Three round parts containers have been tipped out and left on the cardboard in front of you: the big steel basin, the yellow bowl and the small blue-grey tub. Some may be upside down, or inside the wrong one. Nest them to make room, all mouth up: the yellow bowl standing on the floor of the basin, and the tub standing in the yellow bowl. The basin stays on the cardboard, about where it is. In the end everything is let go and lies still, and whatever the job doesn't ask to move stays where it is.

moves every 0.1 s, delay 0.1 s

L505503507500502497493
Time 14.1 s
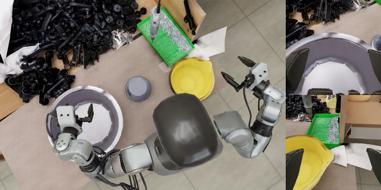C582 R574683299438531572577506564082e587682224 L438685263503560580600496499082e457684206

L510505513501504494493
L521511528502508488477
L531516538502512484481
L541519546501516481477
L546519546500518481486
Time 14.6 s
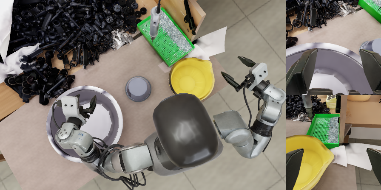C582 R574683299438531572577506564082e587682224 L444688271516556581598485491059e457686212

L551516545499519482492e504506535
L555512542498519485500e505503535
L560507538497521487500
L563505535497521488500
L565504530495521491500
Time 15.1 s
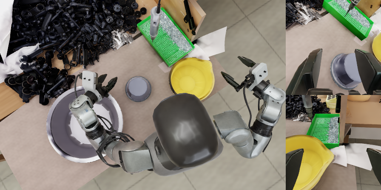C582 R574683299438531572577506564082e587682224 L468694292553547570584459464045e460689230

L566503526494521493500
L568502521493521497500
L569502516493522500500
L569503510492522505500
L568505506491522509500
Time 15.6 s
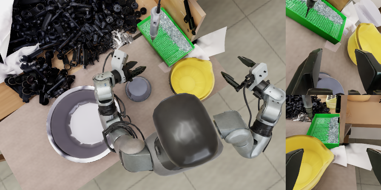C582 R574683299438531572577506564082e587682224 L497695303575547546566449445045e468687247

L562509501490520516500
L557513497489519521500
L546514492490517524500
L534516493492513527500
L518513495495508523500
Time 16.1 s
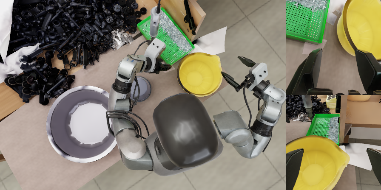C582 R574683299438531572577506564082e587682224 L520700304566572519564459435045e475675262

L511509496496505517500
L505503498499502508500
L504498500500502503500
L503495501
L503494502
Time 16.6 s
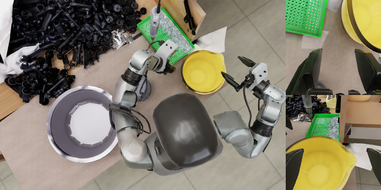C582 R574683299438531572577506564082e587682224 L523704302552585511567468433045e480668266

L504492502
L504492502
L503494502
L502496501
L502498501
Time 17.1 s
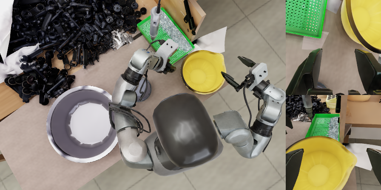C582 R574683299438531572577506564082e587682224 L523703303552585512567468433045e480668267

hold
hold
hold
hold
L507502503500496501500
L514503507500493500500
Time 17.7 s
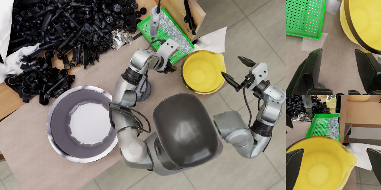C582 R574683299438531572577506564082e587682224 L524703303552584512567469432045e481667267

L526505512500488499500
L530510516499484500500
L528517516499487500500
L518525516499490501500e516497501
L511527514501495502500e510495501
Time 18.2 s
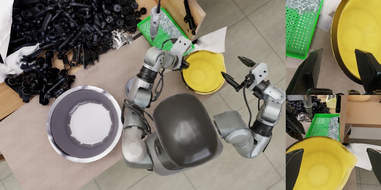C582 R574683299438531572577506564082e587682224 L537706307551584519575468443045e493669267

L514526508
L512521505
L505517506
L500511504501499502460
L498506502501499502460
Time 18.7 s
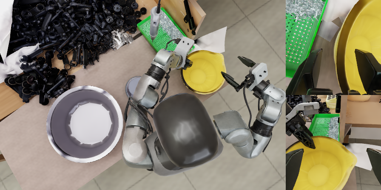C582 R574683299438531572577506564082e587682224 L542714310550584521577468445038e497667267

L499503501500500501470
L498503500500500501488
L498503500500500501489
L499502500501500501489
L499502499
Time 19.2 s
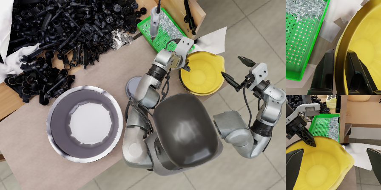C582 R574683299438531572577506564082e587682224 L542715311550584521577468445013e498667267

hold
hold
hold
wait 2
L498496498499501500490
L497490497
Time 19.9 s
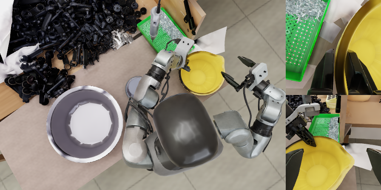C582 R574683299438531572577506564082e587682224 L542715311550584522577469445013e498667267

L487480490499507497490
L481470485500512493490
L469466476501519489490
L464466467501524486490
L455470467501517484490
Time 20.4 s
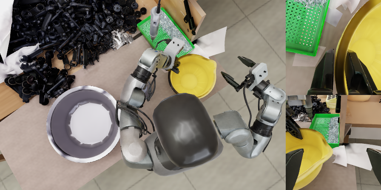C582 R574683299438531572577506564082e587682224 L529708306555582514569465437013e484669266

L455471467501510481490
L454471473502495478490
L452468481504485477490
L452465485504479476490e456503444
L446464489505476477490e463494441
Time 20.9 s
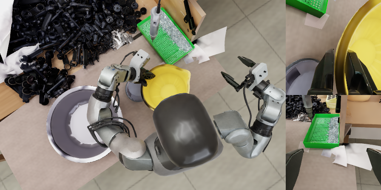C582 R574683299438531572577506564082e587682224 L503702293572567516562448441013e457672250

L445465487505477482490
L448466485505479486490
L445469481504481494490
L444472477503483499490
L443474474502484503490
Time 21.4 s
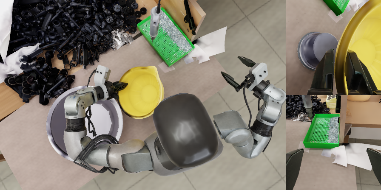C582 R574683299438531572577506564082e587682224 L479696284572557539569437464013e446668226

L443474475502484504490
L442476475503484506490
L438476477504483508490
L436480476503482512490
L436484473501481514490
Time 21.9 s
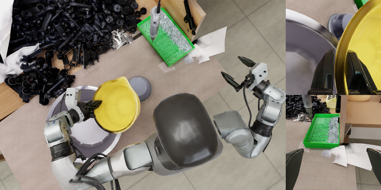C582 R574683299438531572577506564082e587682224 L452693266555567550580441491013e446655208

L437495466497480516490
L438501462495479517490
L441503462494480516490
L444504462494481515490
L456502472496486512490
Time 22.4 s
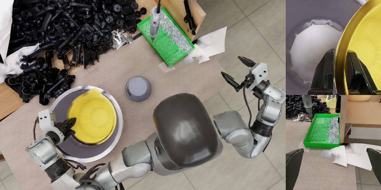C582 R574683299438531572577506564082e587682224 L428695249525581553589459520013e449656200

L467500479498489509490
L481498490500494505490
L489496496501497503490
L495496499
L496496500
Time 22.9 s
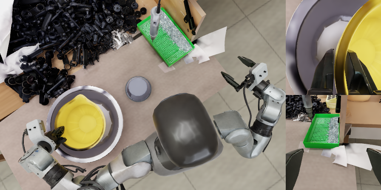C582 R574683299438531572577506564082e587682224 L418696242511584552589468532012e450656198

L496496501
L496496501
L497496501
L499497500
hold
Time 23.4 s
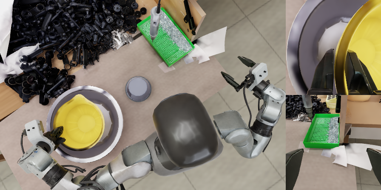C582 R574683299438531572577506564082e587682224 L417696242510584553589469532012e449656198

hold
hold
hold
R493501498500499500500 L500510502498501501490
R486502496500498499500 L501520503496502502490
R470504491499495498500 L502536504494502502490
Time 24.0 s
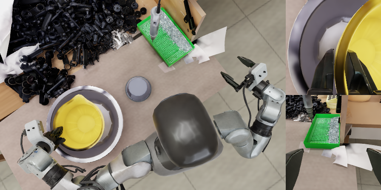C582 R573683299437530572576506564082e587683224 L417697242509585552590470533012e449656198

R458506488498493497500 L504546505494502501490
R446508485498490497500 L505542504495502500490
R440508483499489496500 L504534500497501499490
R438510482498489496500 L502522498
R437511481498489496500 L501514499
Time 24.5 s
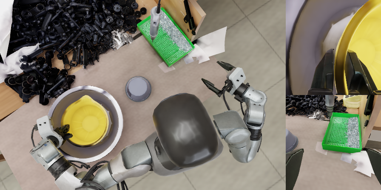C582 R554686294432535564570503572082e585682222 L418712243509588546591474532012e449662200

R431511479499487501500 L500506500
R431509482500491507500 L501504499
R439516483499494506500 L501503499499499500517
R444525480497493502500 L501503499499499500517
R447532478496493499500 L501503499499499499514
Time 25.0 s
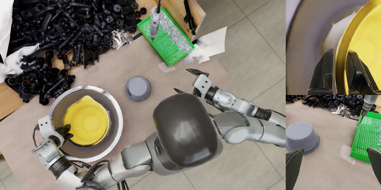C582 R530693288425540552557499582082e603661237 L418714244509588547591474532014e449663200

R449540475495491495500 L501502500
R454541476495491494500 L501497498
R457540477496491493500 L500492496
R468530482498493494500 L498481493501500501500
R477522486499494495500 L498474492
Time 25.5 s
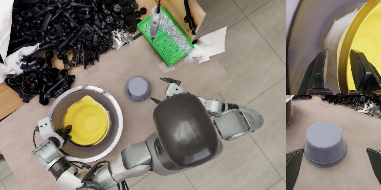C582 R505706280419542542547502588082e589685249 L418713241509589546590474534028e450662199

R490512492500496497500 L498464494500502508500
R494505496 L497458497499502513500
R498500497 L497461500499502515500
R497498498 L496468501499501514500
R497496498 L498482501500500509500
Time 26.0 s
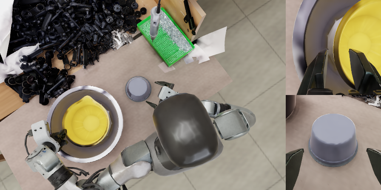C582 R502712278420546539544501590082e585688250 L417699238499590544593485533028e451657195

R497496498 L498491500500500505500
R497497498 L499498499
R498497499
hold
hold
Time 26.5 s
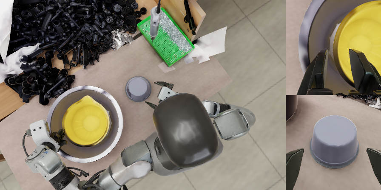C582 R501711278420545539544500590082e585688250 L417696239495589545594489533028e452657194

hold
hold
hold
hold
R496505502
R491508504
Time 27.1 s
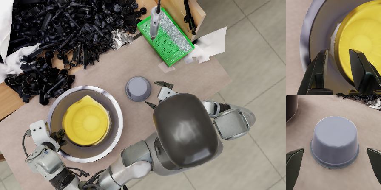C582 R501711278419545538543500590082e584689250 L417696239494589544594490533028e452657194

R487514507
R486515507
R488514506
R491511505
R492508504
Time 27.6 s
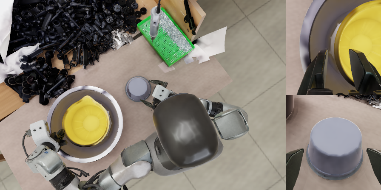C582 R496715281419544539543500590082e579691252 L417696239494589544594490533028e452657194

R493505504
R493504503
R493503503
R495503502
R495503502
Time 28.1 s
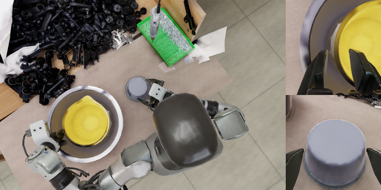C582 R492716282419544539543500590082e576693253 L417696239494589544594490533028e452657194

R495503502
R496502502500500500460
R499502501499500499460
R500502500499500499460
R500502500499501499460
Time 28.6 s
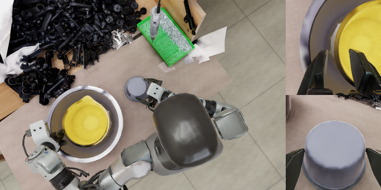C582 R491716283419544539543500590079e574693254 L417696239494589544594490533028e452657194

R500502500500501499460
R501502500
R501502500
R501502499
R501502499
R501502499
hold
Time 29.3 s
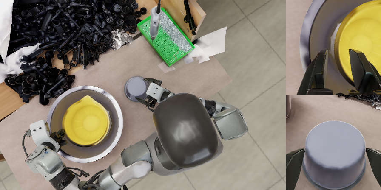C582 R491716283419544539543500590079e574693254 L417696239494589544594490533028e452657194

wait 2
R500496500 L507499503502501496500
R500491500 L513498507505501493500
R500480500498499501490 L530496514511503485500
R499469501497499504490 L543495521516504479500
R497465501492498511490 L553492526520505474514
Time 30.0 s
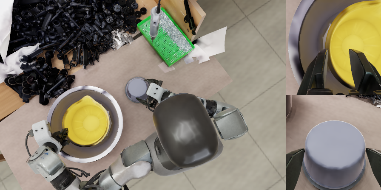C582 R491716282420547538543501590079e574693254 L420696239500588548593483532028e452658193

R497468500486498516490 L558491528521506472514
R496473499480496521490 L561492527521506471508
R496474499477496525490 L561493526520507471500e510527499
R496476500476496527490 L561492525520507471500e512528500
R497478501475496527490 L562490526521508471500
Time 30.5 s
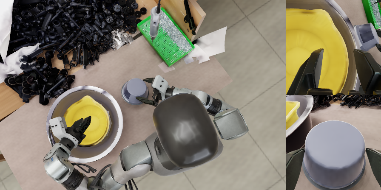C582 R491705281409536523535534587079e575693252 L445693252535559573577438513042e456671193

R497477501475496527490 L560488526522507472500
R498477501475496527490 L558489523520508473500
R498478501475496527490 L546491517515507479500e516518501
R499478502475496526490 L534493512511507485500e510506496
R499479502474496526490 L519494507507505492500
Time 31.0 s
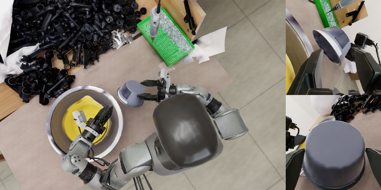C582 R490699279401507508510573567079e574694248 L466691261554521581550414489042e464684195

R500479501474496526490 L512493505505503495500
R500480501474496526490 L507495502502502497500
R501480501474496526490 L506496501502502498500e497491494
R501481501474496526490 L505497500e497490493
R501480501474496526490 L505496501502502498500
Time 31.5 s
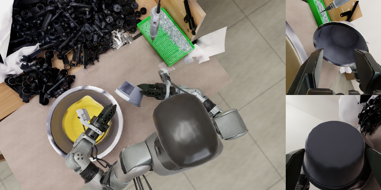C582 R489692278404473505477591534079e569696246 L468691263557516581546413485042e464683193

R501481501475496525490 L504495502
R502482501476496524490 L502498500
R501485501482497519490
R501488501487498514490
R500491501493499508490
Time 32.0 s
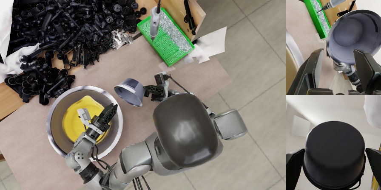C582 R490687278415449514448586501079e563697244 L469690263558513580544412483042e464681192

R500493502497499505490
R500494502499500503490
R500495501
R500494502
R500494502
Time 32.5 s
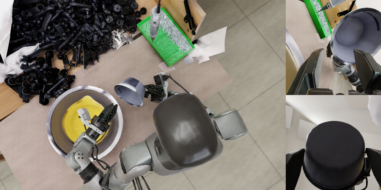C582 R490686278417446516445584497079e562697244 L469690263558514580545412483042e464681192

R500495501
R500497500
R500498500
hold
hold
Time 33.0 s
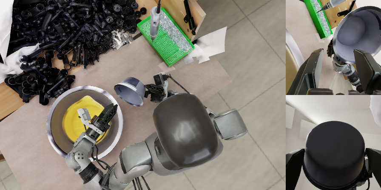C582 R490685279418445516444583497079e562697244 L469690263558514580544412483042e464681192

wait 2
L504501504
L507503508499501500500
L513506516499502500500
L517507522499503500500
L519507523
L518506522
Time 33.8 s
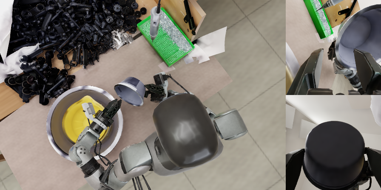C582 R490685279418445516444583497079e562697244 L473691267559515579544412483042e463683195

L514505517
L511503513
L507502507500500500460
L504500504500500500460
L502499502501500500473
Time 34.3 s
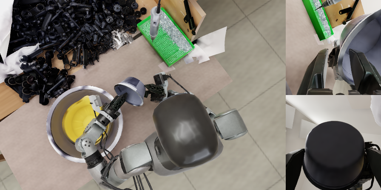C582 R490685279418445516444583497079e562697244 L478694274560516578544412484018e464687199

L501499502501500500492
L501499501501500500495
L501500501500500500495
L501500501500500501495
hold
hold
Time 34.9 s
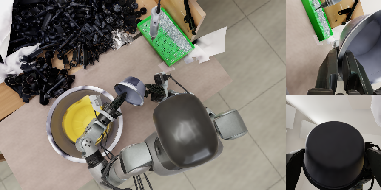C582 R490685279419444517443582498079e562697244 L479693274560515579544412483006e464687200

hold
hold
R499501499500499500514
hold
hold
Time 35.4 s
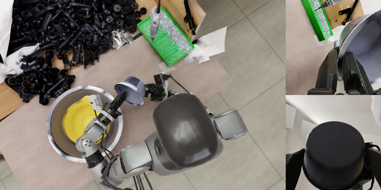C582 R490685279419444517443582498079e562697244 L479693274560515579544412484006e464687200

hold
hold
hold
R505502500 L497498496
R510504501 L495496492
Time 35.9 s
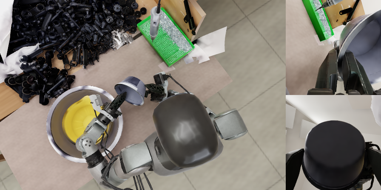C582 R490685279419444516443582497081e562697244 L479693274560516579545412484006e463686199

R518507503 L483495484495501503495
R524509504 L472494478490500507495
R523509505 L460497475483501512495
R520508505 L452499475479500515495
R513505504 L447500475475501517495e472441504
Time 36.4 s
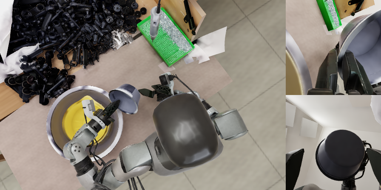C582 R496688278418444514443582496081e566697244 L473693267561530573552415492006e458678196

R508503503 L446500475474500517495e477441510
R504502503 L444501476474500519495
R503501503 L443501476475499520495
R503501504 L441502474474499522495
R503501504 L440503473473499522495
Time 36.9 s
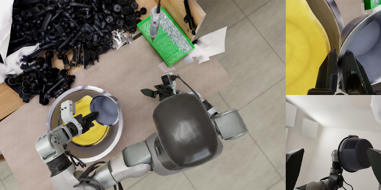C582 R499689278418444514443582496081e568696244 L450693254550575544576438520006e448654203

R503501503 L442501475475500522495
R502501502 L444500477477501521495
L455499482483500517495
L464499486488500514495
L478499492495499508495
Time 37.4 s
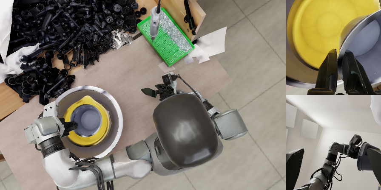C582 R499689279419444515443582497081e568696244 L431694244529595511589469533006e447642213

L485498496498498505495
L490498498500498503495
L492498499500498503495
L492498499500498503495
L493498499500498503495
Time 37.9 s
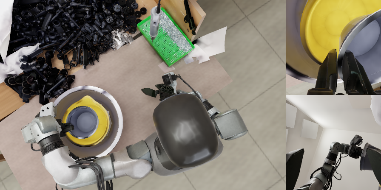C582 R499689279419444516443582497081e568696244 L429694242525596508590474534006e447641215

L494499500500499503495
L496499500
L498499501
hold
hold
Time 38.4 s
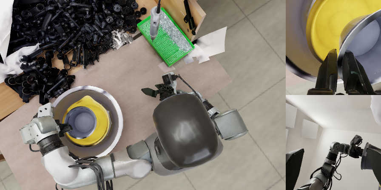C582 R499689279419444516443582497081e568696244 L427694242523597508591476535006e447641215

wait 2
L500509500
L501517499
L503534500
L503545501
L502548502
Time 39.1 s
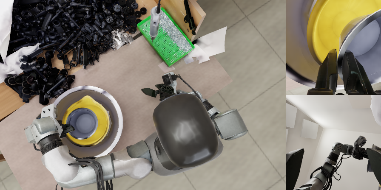C582 R499689279419444516443582497081e568696244 L427702241522598505591478535006e447642216

L501544506503499499495
L499533506503498500495
L499524505504498500495
L497513503504497500495
L498509501
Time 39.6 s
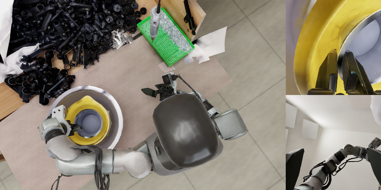C582 R499689279419444516443582497081e568696244 L427718242522597505591477534006e446644223

L498504500
L499502499
L500502499500500501514
L502502499500500501511
L503501498500499500508
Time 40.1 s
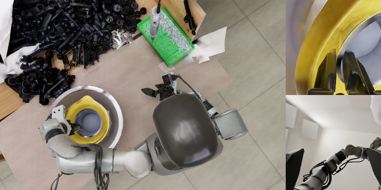C582 R499689279419444516443582497081e568696244 L427719242521597507591477534012e446645224

L504501498
L501494497
L500488497
L497475495
L496466492497500500500
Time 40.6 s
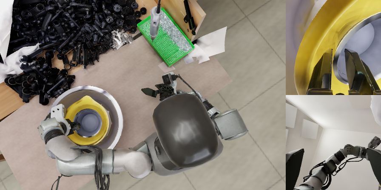C582 R499689279419444516443582497081e568696244 L426716244521597509591477535016e446644222

L497455491495500503500
L499449489493500506500
L500456489493500507500
L499467489492500506500
L499483492494500504500
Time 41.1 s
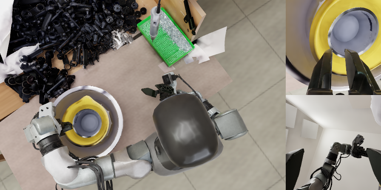C582 R499689279419444516443582497081e568696244 L425696243516598507592482536016e447641215

L499493496497500502500
L501499499
hold
hold
hold
hold
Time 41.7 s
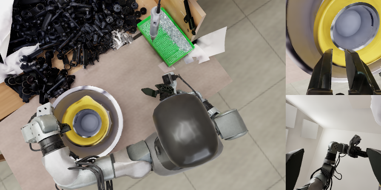C582 R499689279419444516443582497081e568696244 L425693241514599504592486537016e447641214

hold
hold
hold
hold
hold
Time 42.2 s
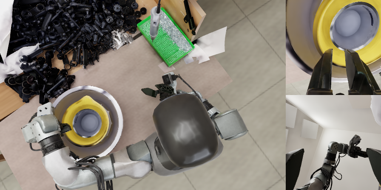C582 R499689279419444516443582497081e568696244 L425693241514599504592486536016e447641214

hold
hold
hold
hold
hold
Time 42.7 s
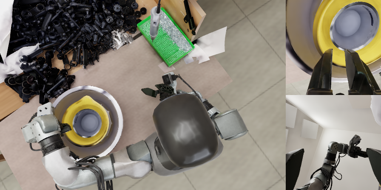C582 R499689279419444516443582497081e568696244 L425693241514599504592486536016e447641214

hold
hold
hold
hold
hold
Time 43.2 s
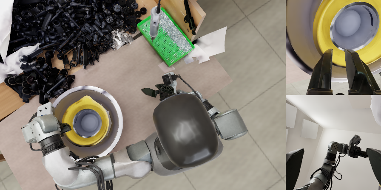C582 R499689279419444516443582497081e568696244 L425693241514599504592486536016e447641214

done
